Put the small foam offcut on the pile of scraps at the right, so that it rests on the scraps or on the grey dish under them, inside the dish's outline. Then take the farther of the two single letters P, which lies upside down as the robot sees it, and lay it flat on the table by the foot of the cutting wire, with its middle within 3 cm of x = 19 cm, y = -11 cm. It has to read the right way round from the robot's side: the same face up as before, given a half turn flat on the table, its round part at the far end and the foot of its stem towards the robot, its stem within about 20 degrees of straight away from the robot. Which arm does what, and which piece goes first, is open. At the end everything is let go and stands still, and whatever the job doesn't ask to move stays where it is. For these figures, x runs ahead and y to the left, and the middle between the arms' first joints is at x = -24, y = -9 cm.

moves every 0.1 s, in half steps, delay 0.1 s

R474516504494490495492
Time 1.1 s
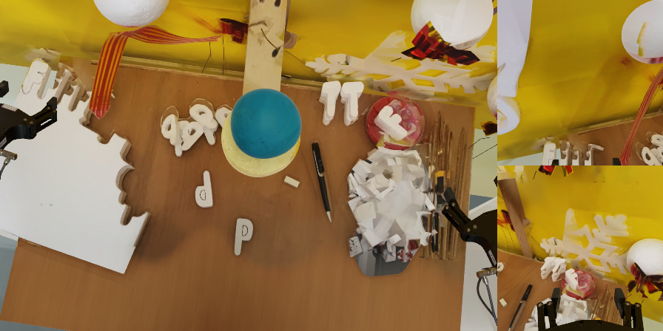C575 R580711299475524594597502525070e575688161 L421708331525556579595503467070e408699207

R447530509487480489492
R443528509489478489495
R441528511489478489492
R439534511487476489492
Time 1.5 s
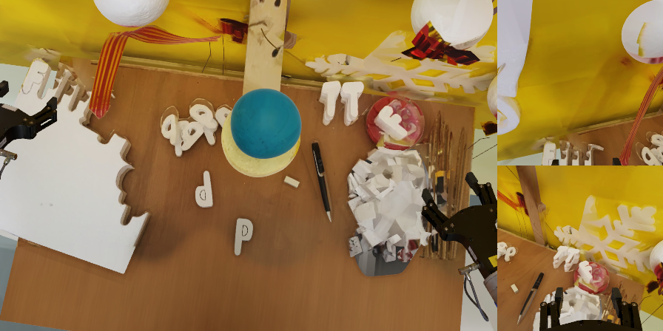C575 R571717300466533588593498536062e580688164 L421708331525556579595503467070e408699207

R447528509489478489494
R449530508487478489491
R441536509485476487492
R451530510489480489495
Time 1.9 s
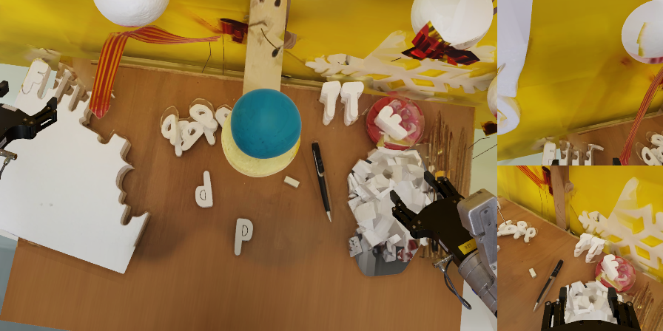C575 R559724302456545578586496551051e587689171 L421708331525556579595503467070e408699207

R451530510489478489492
R447538511487474487492
R457528512491480489495
R457530512489480489491
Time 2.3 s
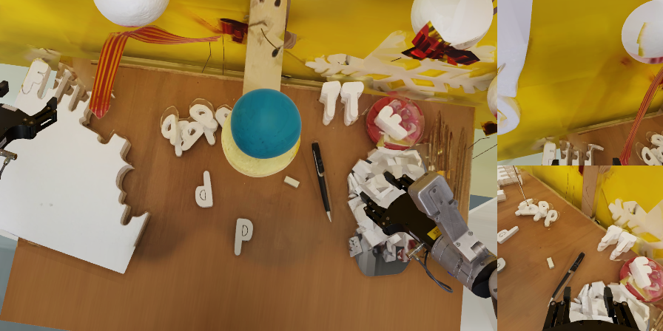C575 R548731303448555566576495565042e594690181 L421708331525556579595503467070e408699207

R447538509485474487492
R459526512489480489495
R463526513491480489491
R461534509489478489492
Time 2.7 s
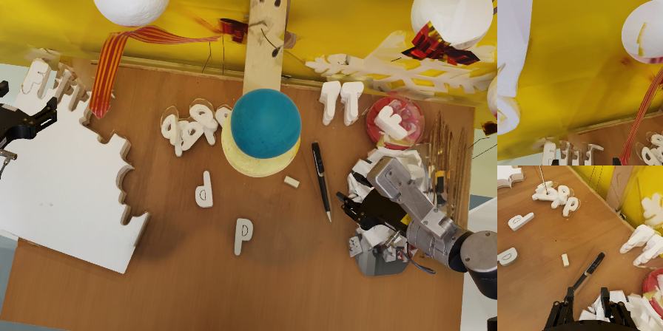C575 R539739304444565552565496576034e597692193 L421708331525556579595503467070e408699207

R465528513491482491495
R481514512496490494500
R485512507496490494500
R482518506493490493500
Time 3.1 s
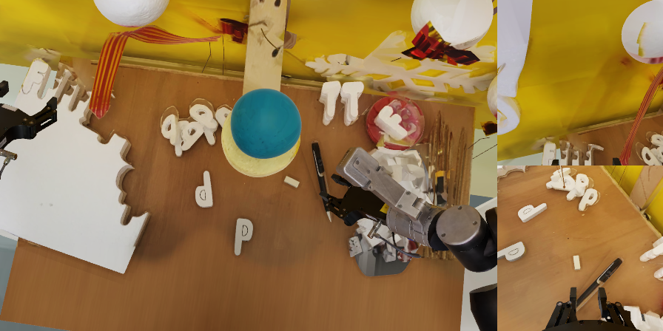C575 R532744305442571541556497583028e598693204 L421708331525556579595503467070e408699207

R483516508496490494500
R487510507496492496500
R488508505496494496500
R488508505498496496500
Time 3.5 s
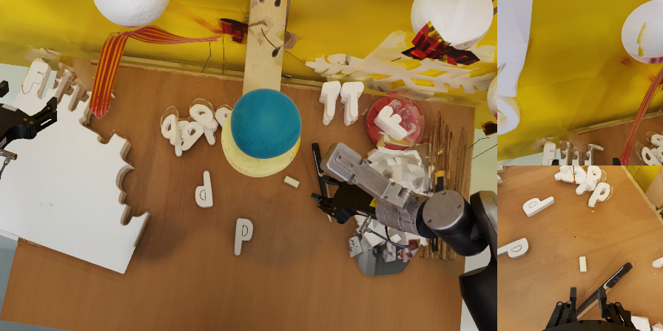C575 R530747306443574534550499586028e598693210 L421708331525556579595503467070e408699207

R488510503498494498500
R488510501496494498500
R490508505498496498500
R494502504
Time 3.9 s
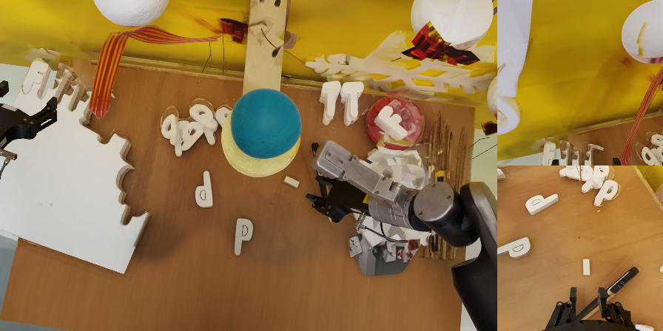C575 R527749306443576531547500588028e597694213 L421708331525556579595503467070e408699207

hold
hold
hold
R483512510500498498500
R468522521500496498500
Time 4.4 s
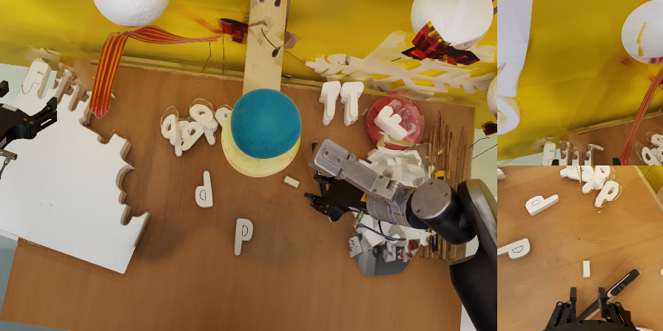C575 R527749306443577530546500589028e596694214 L421708331525556579595503467070e408699207

R458528524
R460530524500496502500
R471526515
R483518511
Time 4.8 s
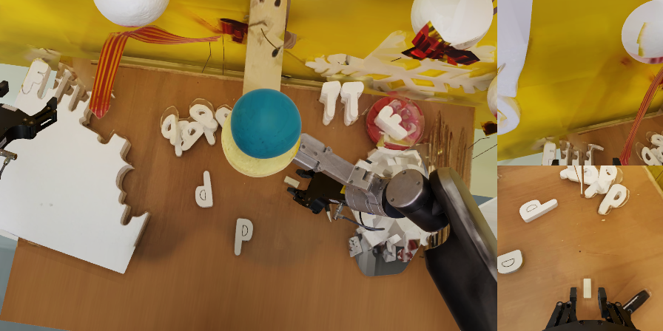C575 R520755310442577528544500590028e591697220 L421708331525556579595503467070e408699207

R489512507
R490508505
R494504503502500500473
R498502502502500500473
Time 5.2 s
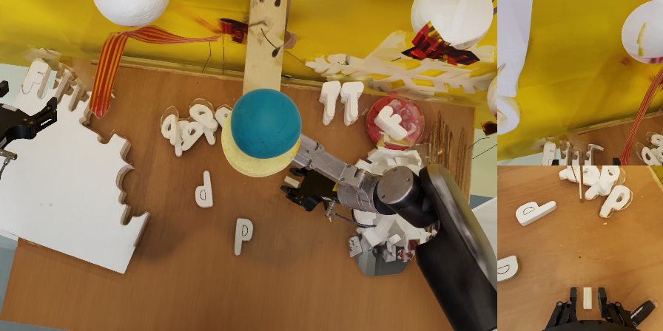C575 R517758311442577528544500590022e589698221 L421708331525556579595503467070e408699207

R500500500500500500484
R500500498500500500492
R500502498500500500492
R500502500500500500492
R502492500
R504482500
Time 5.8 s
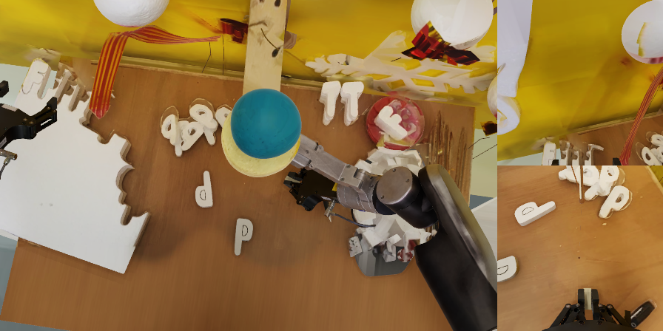C575 R517758312442577528544500590009e589698221 L421708331525556579595503467070e408699207

R520472494
R536466493
R530480493
R512494497
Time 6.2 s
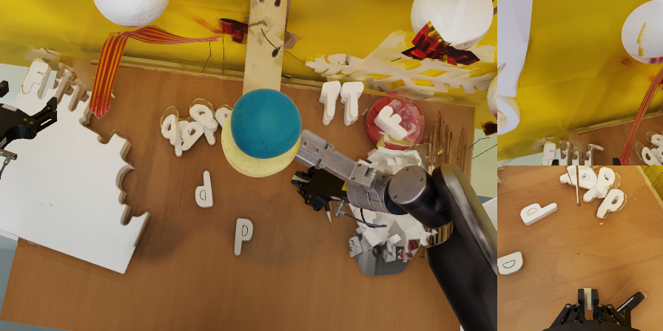C575 R521752311442576529544500590009e592696220 L421708331525556579595503467070e408699207

R502502498
hold
R526496494
R551490488
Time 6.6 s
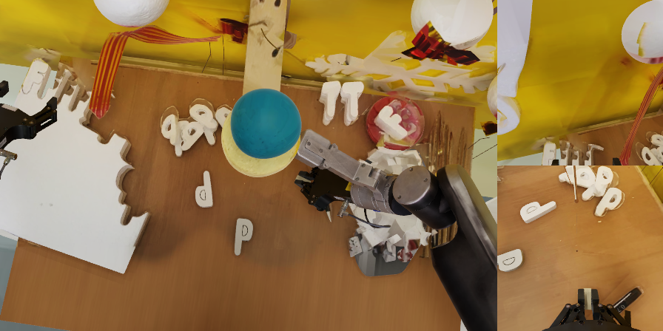C575 R522752310442576528544500590009e593695219 L421708331525556579595503467070e408699207

R571490486
R573490484
R563492487
R563494485
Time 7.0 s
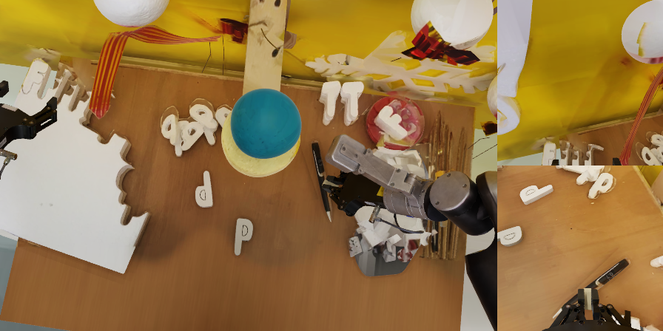C575 R534750308442576528544500590009e599692215 L421708331525556579595503467070e408699207

R567496484
R569498484
R549500488
R539510491
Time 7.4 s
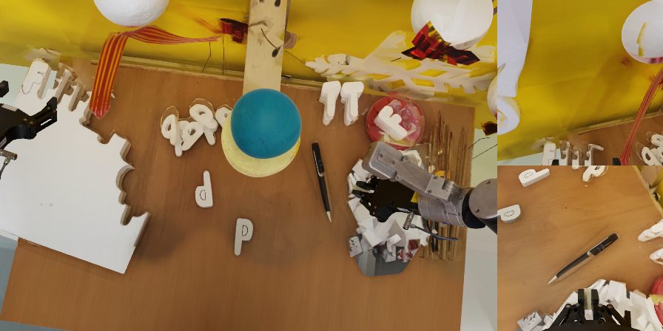C575 R546748305442576529544499590009e605687210 L421708331525556579595503467070e408699207

R535514491
R535514491
R528512494
R522510496
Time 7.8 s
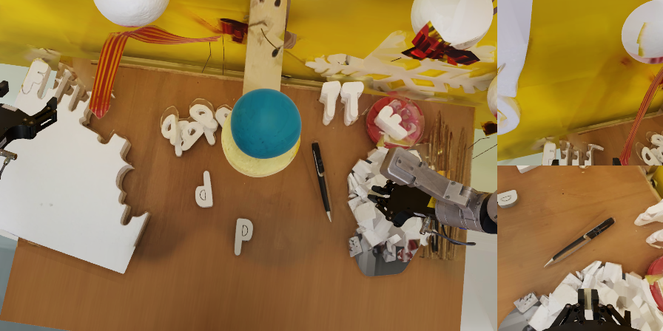C575 R552751304442576529544499590009e606686208 L421708331525556579595503467070e408699207

R520508496
R518506496
R516506495
R516506495
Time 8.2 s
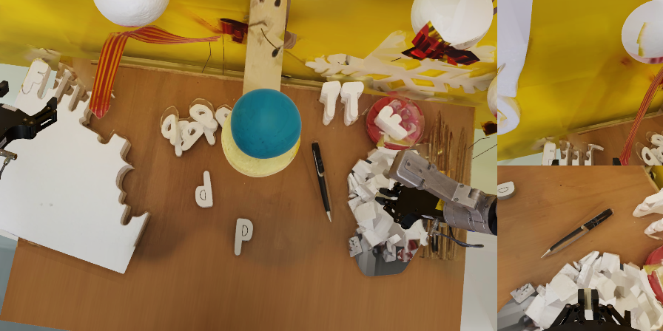C575 R556752303442576529544500590009e607685208 L421708331525556579595503467070e408699207

R516506497
R512504497
R506502499
hold
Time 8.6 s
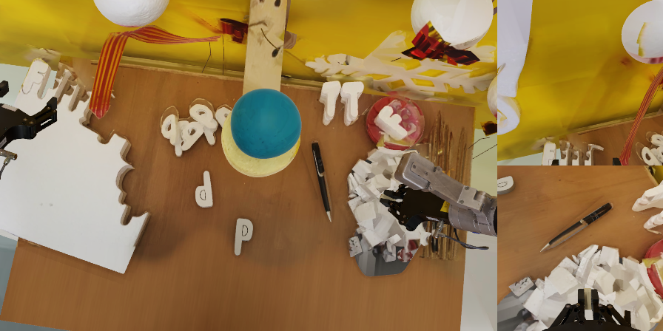C575 R558753303442576528544500590009e607685207 L421708331525556579595503467070e408699207

hold
R502498500500500500519
R502498500500500500519
R500500500500500500515
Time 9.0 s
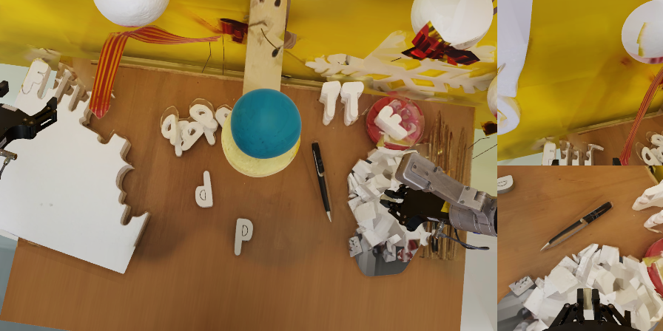C575 R558753302442577528544500590017e607685207 L421708331525556579595503467070e408699207

hold
hold
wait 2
R504480498
R508462497
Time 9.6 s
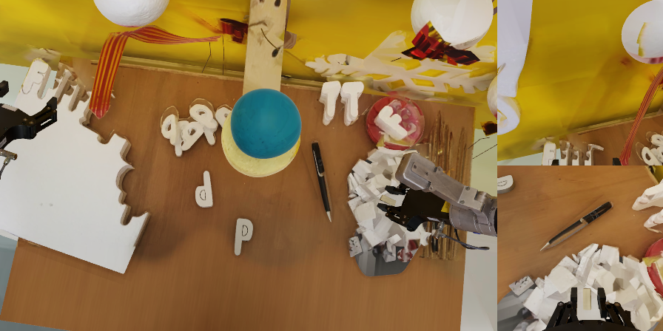C575 R558752302442576528544500590026e608684207 L421708331525556579595503467070e408699207

R529438491500500500522
R545422484500500500522
R565416482500500496536
R575420480500500496525
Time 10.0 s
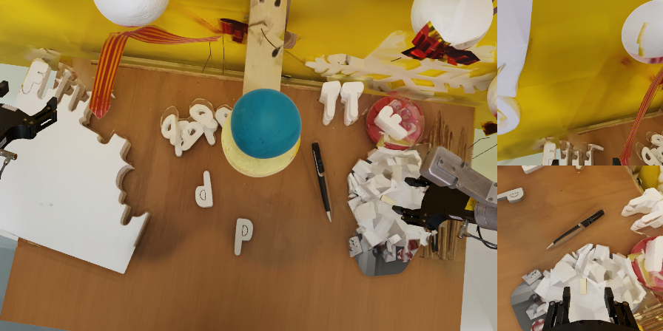C575 R564739301441576529544500590049e613678204 L421708331525556579595503467070e408699207

R549454486500500498515
R517490492e514474495
R498502496e508486501
hold
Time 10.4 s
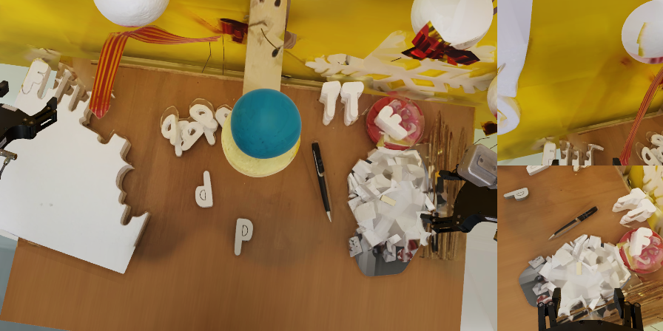C575 R572731299442576529544500590069e617670201 L421708331525556579595503467070e408699207

hold
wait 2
L517512490494498501500
L535524481486496501500
L554532473482494502494
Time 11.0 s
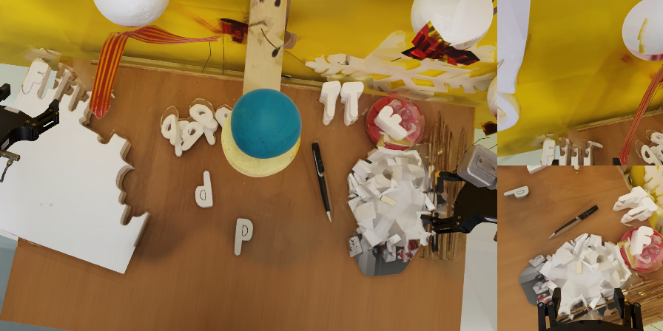C575 R572731299442577528544500590069e617670202 L422709330524559577595502469070e409700207

L558534473480494504494
L564536472486498501500
L539516487488498501500
L517506492492498501500e396450509
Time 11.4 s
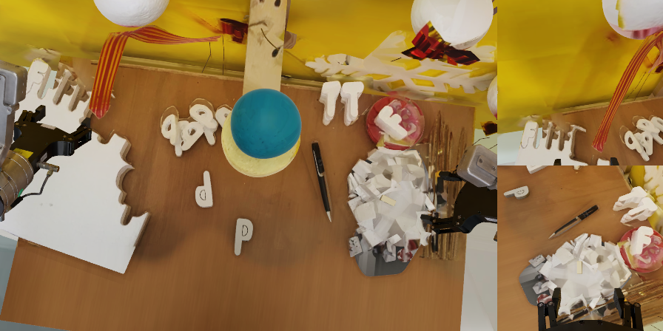C575 R572731299442577528544500590069e617670202 L433716325520568571596500472064e413701207

L523516486484494503500e368434527
L537538469473492508500e375432543
L554556455465490509500e412448556
L541554458469492511500e436458548
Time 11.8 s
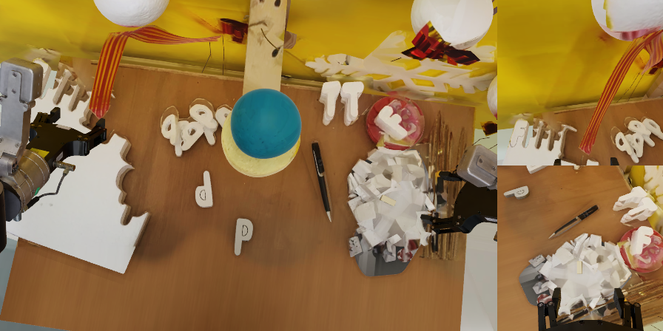C575 R572731299442577528544500590069e617670202 L438717324520570569597498474064e404697210

L544560452467492511493e472480551
L550558456467492511493e506502550
L559552463470492507500
L543526482484498503500
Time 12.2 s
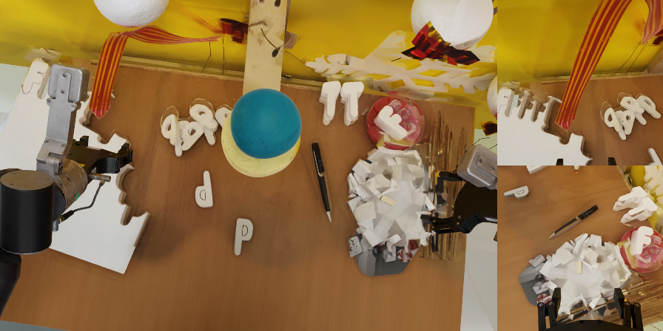C575 R572731299442577528544500590069e617670202 L447727316511584554598499481058e400694218

L543524484486498499500e511502531
L542536478480492504500e487480555
L550544474476492506500
L525524488486498505500
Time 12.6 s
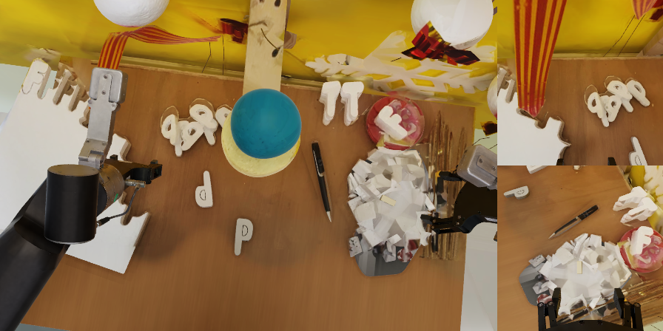C575 R572731299442577528544500590069e617670202 L458735311510591541599496486058e402693227

L512522495489498509494
L536536481480492506494e482432596
L537538483481494508500e496434597
L518520496489498507500
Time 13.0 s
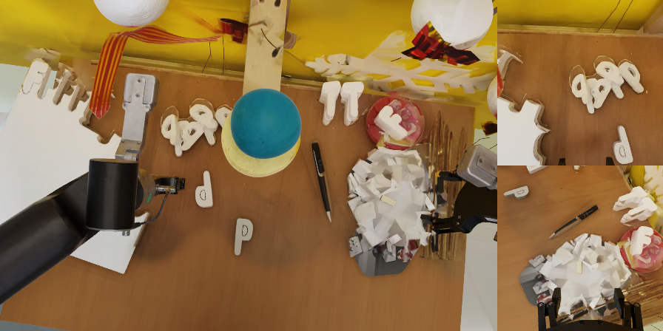C575 R572731299442577528544500590069e617670202 L465742306506596529600497491053e396682243

L518516496490498503500
L523520490488496501500
L521520490490496503500e517480539
L516516495492498503500e515480535
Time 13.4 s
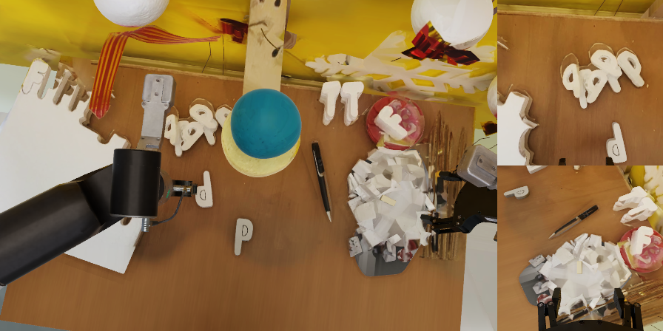C575 R572731299442577528544500590069e617670202 L469746304503598520600498494052e399678252

L514512497494498503500
L512510497494498503500
L512510495494498501500e510482523
L510510497496498500500e506476526
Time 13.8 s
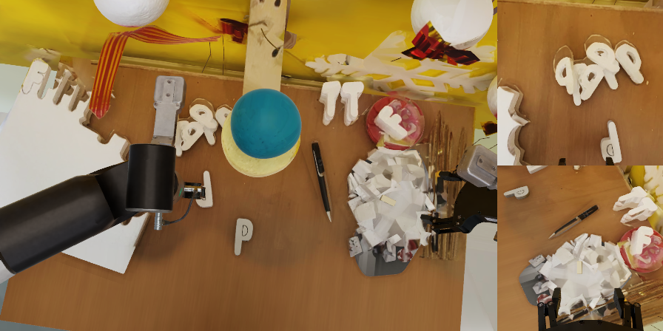C575 R572731299442577528544500590069e617670202 L472749303502599515600499495052e402675257

L506506501496500502500
L508508497494500503500
L504504498
Le499488508
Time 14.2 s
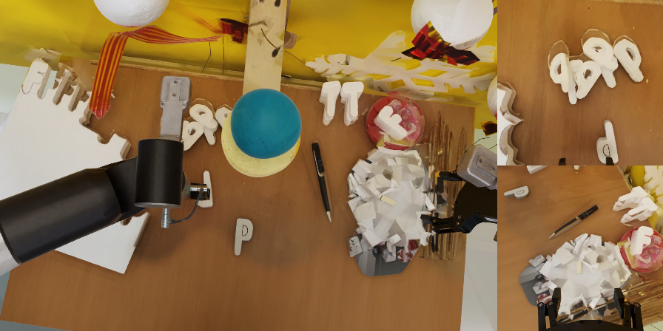C575 R572731299442577528544500590069e617670202 L473750302501599512600500496052e403673260

Le497488508
hold
hold
hold
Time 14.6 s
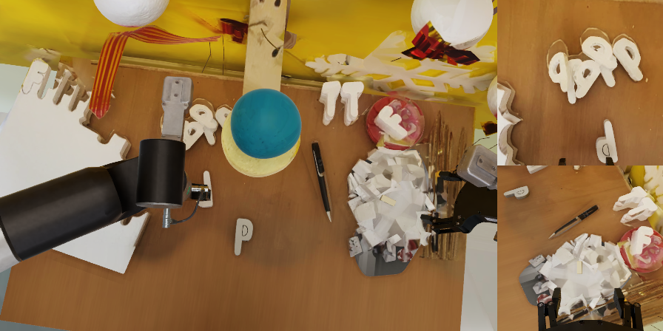C575 R572731299442577528544500590069e617670202 L473750302500599512600500496052e404672262

L522510502494490499500
L545518504486482499500
L547522504484482499500
L535524505486482499500
L514524503492490499500e525500512
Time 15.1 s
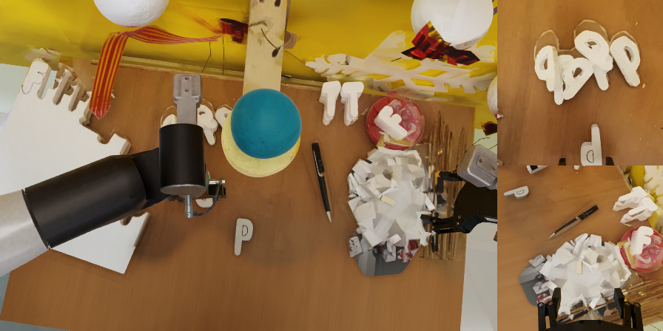C575 R572731299442577528544500590069e617670202 L480754302500600503600500507052e411674264

L506522499e511498507
L498518502
L500514502
L502508498500500500460
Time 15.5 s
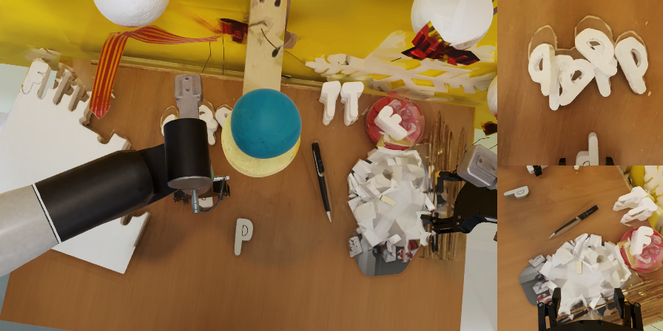C575 R572731299442577528544500590069e617670202 L481758303501600500599499511052e414675265

L502504496498500500460
L502502498498500500460
L500500498500500502478
L500500498500500500478
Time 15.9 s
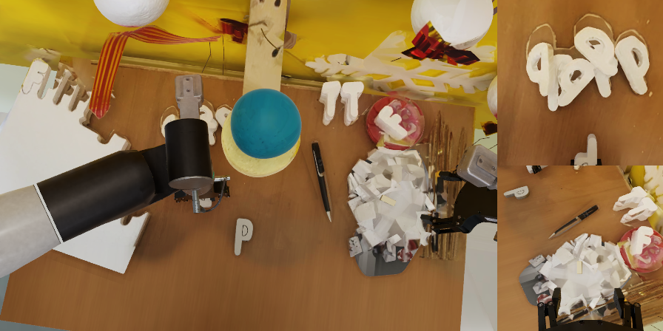C575 R572731299442577528544500590069e617670202 L481759303500600500599500511023e414675265

L502500498500500500478
L500492498
L498484496
L483472489
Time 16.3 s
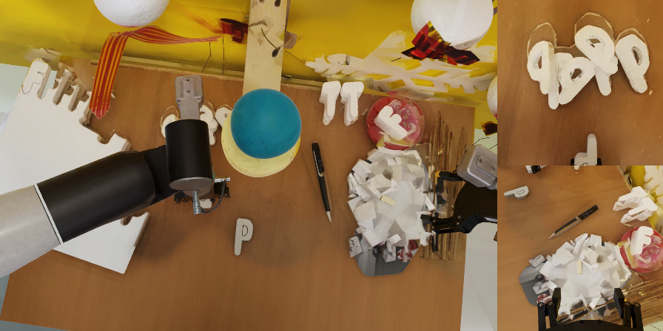C575 R572731299442577528544500590069e617670202 L481758302500600500599500511023e414674265

L473460484
L479474490
L494490499
hold
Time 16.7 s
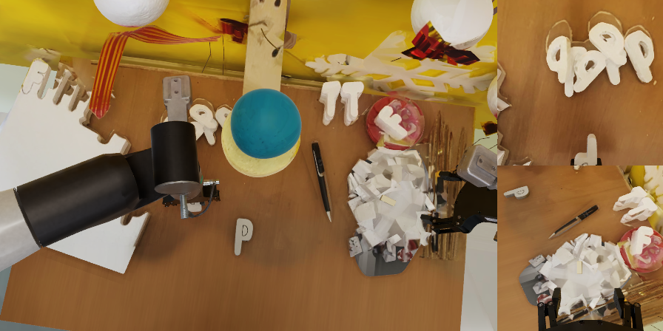C575 R572731299442577528544500590069e617670202 L477753300500600500599500511023e408672264

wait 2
L478498482500518500508
L459500461500534500500
L468504473500570500500
L489504489500600500500
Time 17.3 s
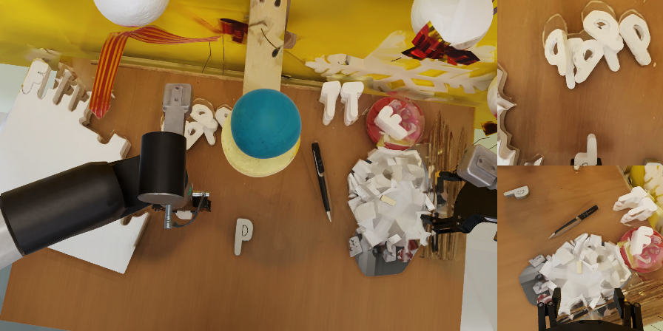C575 R572731299442577528544500590069e617670202 L473752296501600500600499490023e404670263

L498498500500610502500e505460530
L496500500500610502500e507460530
L494498504500610502500
L494500499500612504500
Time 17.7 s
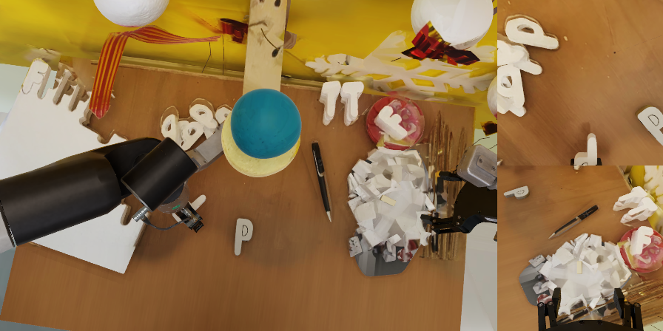C575 R572731299442577528544500590069e617670202 L473753295502600500566499425023e404663267

L488496501501632506500e555336578
L482496496501656508500e573326574
L467496493499676514500e580332561
L449496486500690520500e574354546
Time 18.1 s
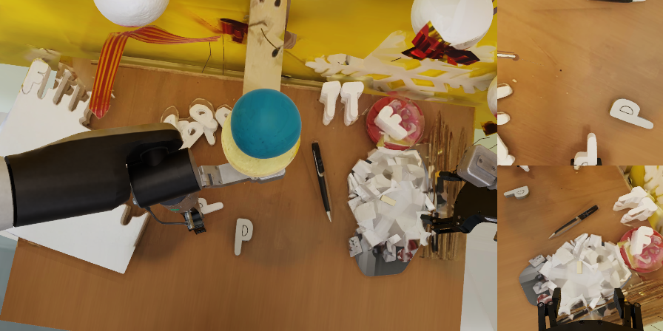C575 R572731299442577528544500590069e617670202 L479753297509600504519502402023e410648275

L434496484500692526500e563386529
L431498486502684526500e546420516
L441498493502668522500e531450509
L460500497503648516500e518472504
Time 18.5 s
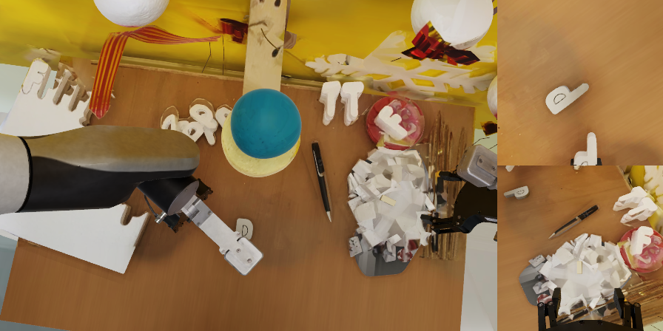C575 R572731299442577528544500590069e617670202 L475753295505600500423504437023e418632280

L492496503515582511500
L516490499526528504500
L538490499528516502500e504518502
L545492508528514504500e510532505
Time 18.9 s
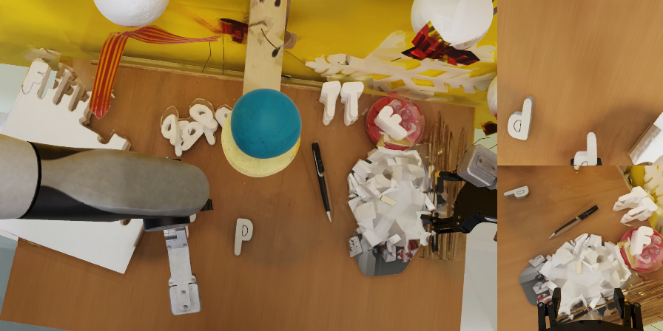C575 R572731299442577528544500590069e617670202 L475751296500599513401501486023e422628281

L559496515528512500500
L564498523528516500500
L565498531528516502500
L559502537526514504500e543540506
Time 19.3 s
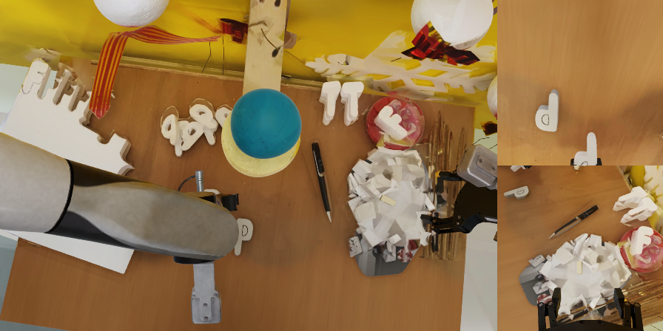C575 R572731299442577528544500590069e617670202 L487750301502594534400503497023e428633283

L540504525518510502500e516544501
L542506522516506499500
L551504536524510500500
L538504527518508502500
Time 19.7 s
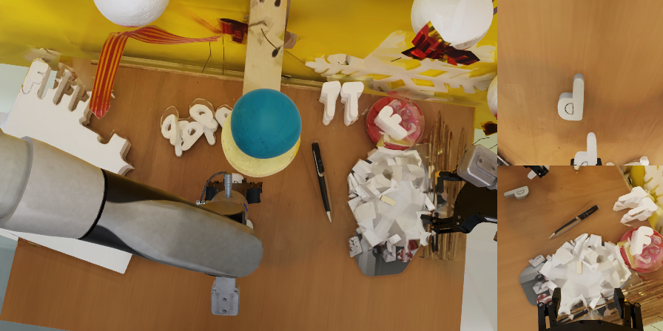C575 R572731299442577528544500590069e617670202 L496750308504587549400502505023e435639283

L530510526512506503500e512542495
L533508535512504501500e501550494
L530512528508502499500
L522508518
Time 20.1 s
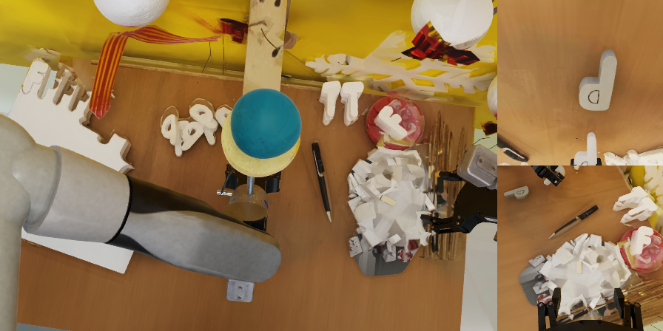C575 R572731299442577528544500590069e617670202 L503751315506582557400500510023e440646283

L511512515
L505518514e491534493
L501520512e487538491
L497522506
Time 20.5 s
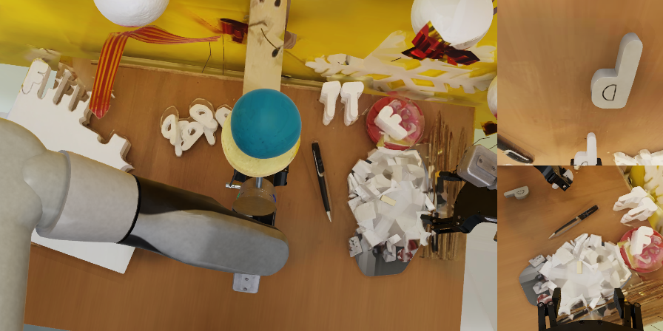C575 R572731299442577528544500590069e617670202 L506753318507581559401500511023e441650282

L497518506
L496514502
L498514500e494520495
L498516500e493524493
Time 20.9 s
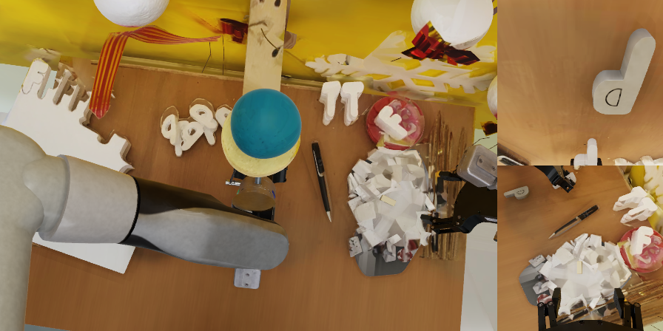C575 R572731299442577528544500590069e617670202 L506755320507581559401500511023e440653281

L498518500
L498514500
L498508500
L498504498
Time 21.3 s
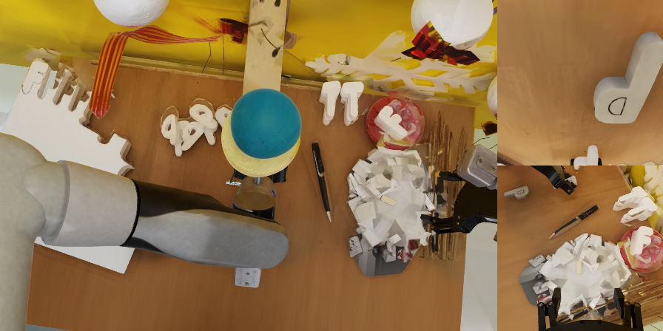C575 R572731299442577528544500590069e617670202 L506757320506581558401500510023e439656280

L498504498
L498504498
L500504498
L500504498
L498504498
L498504498
L498504498
L500504498
L500504498
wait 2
L498502498500500500523
L498502498500500500523
L498502498500500502517
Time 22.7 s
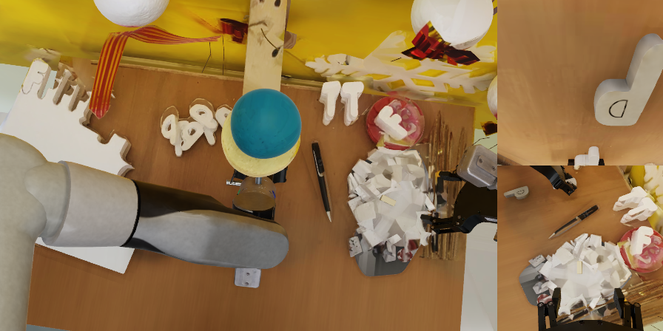C575 R572731299442577528544500590069e617670202 L506757320507581559401501511036e440656280

L496502498
L496502498
L496502498
L496502498
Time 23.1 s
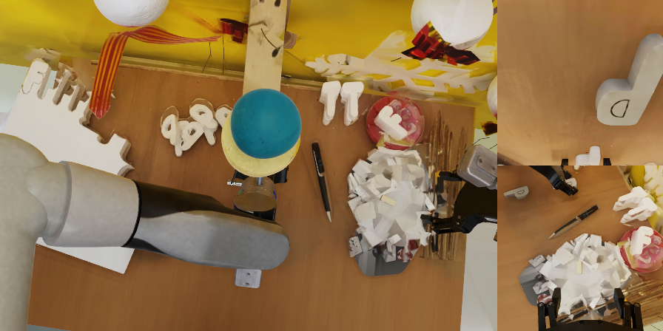C575 R572731299442577528544500590069e617670202 L507757320507581559401500511046e439656280

L496502498
L495488490
L496472480
L481450467
L462436459
L442428461502500498512
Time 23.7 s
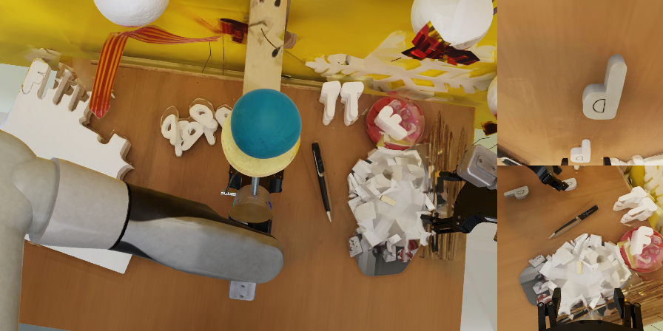C575 R572731299442577528544500590069e617670202 L503752314505581558401499510046e436652281

L429426468502500498512
L426418478502500498519
L430412484502500498513
L463442495502500498508
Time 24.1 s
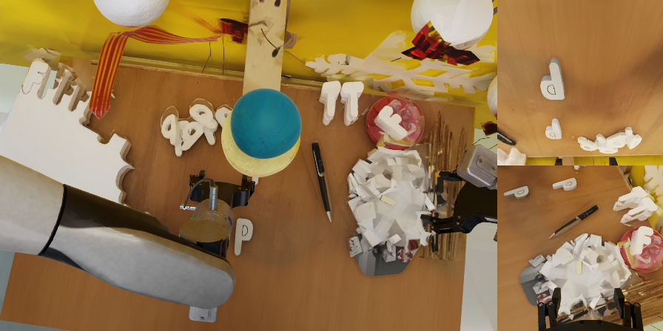C575 R572731299442577528544500590069e617670202 L489737306505582557401499511064e422641281

L490476503e492474499
L502492504e506486503
L506492503
L506496501
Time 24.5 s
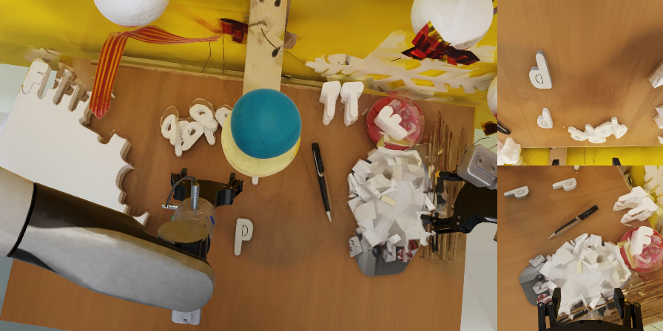C575 R572731299442577528544500590069e617670202 L485733306505582558401499510069e417635280

L506496501
L506496501
L506494503
L506494503
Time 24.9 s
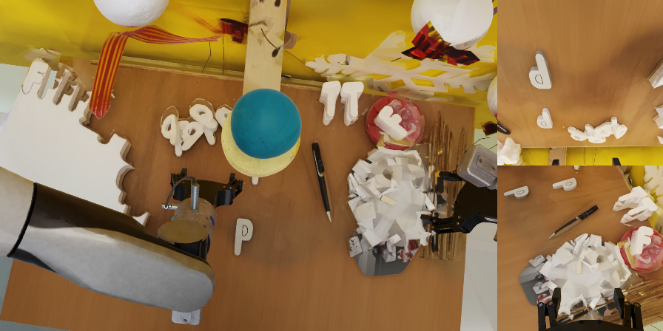C575 R572731299442577528544500590069e617670202 L485733306505582558401499510069e417635280

L506496501
L506496501
L504496502
L504496502
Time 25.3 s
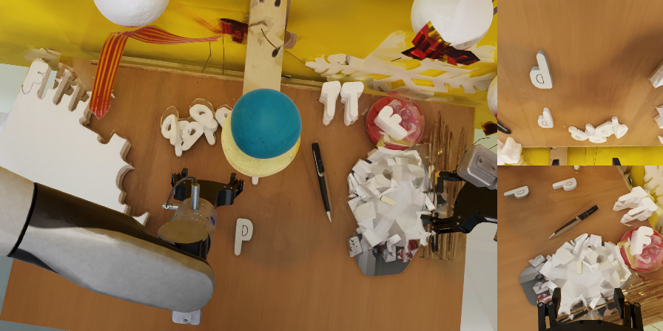C575 R572731299442577528544500590069e617670202 L485733306505581558401499510069e418635280

L504496502
L504496502
L504496502
L504496502
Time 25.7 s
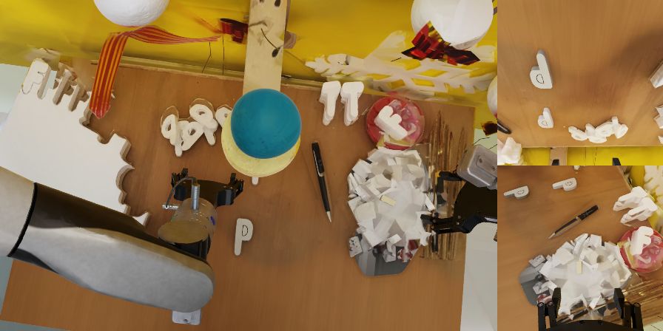C575 R572731299442577528544500590069e617670202 L485733306505581558401499510069e418635280

L504496502
L502496502
done
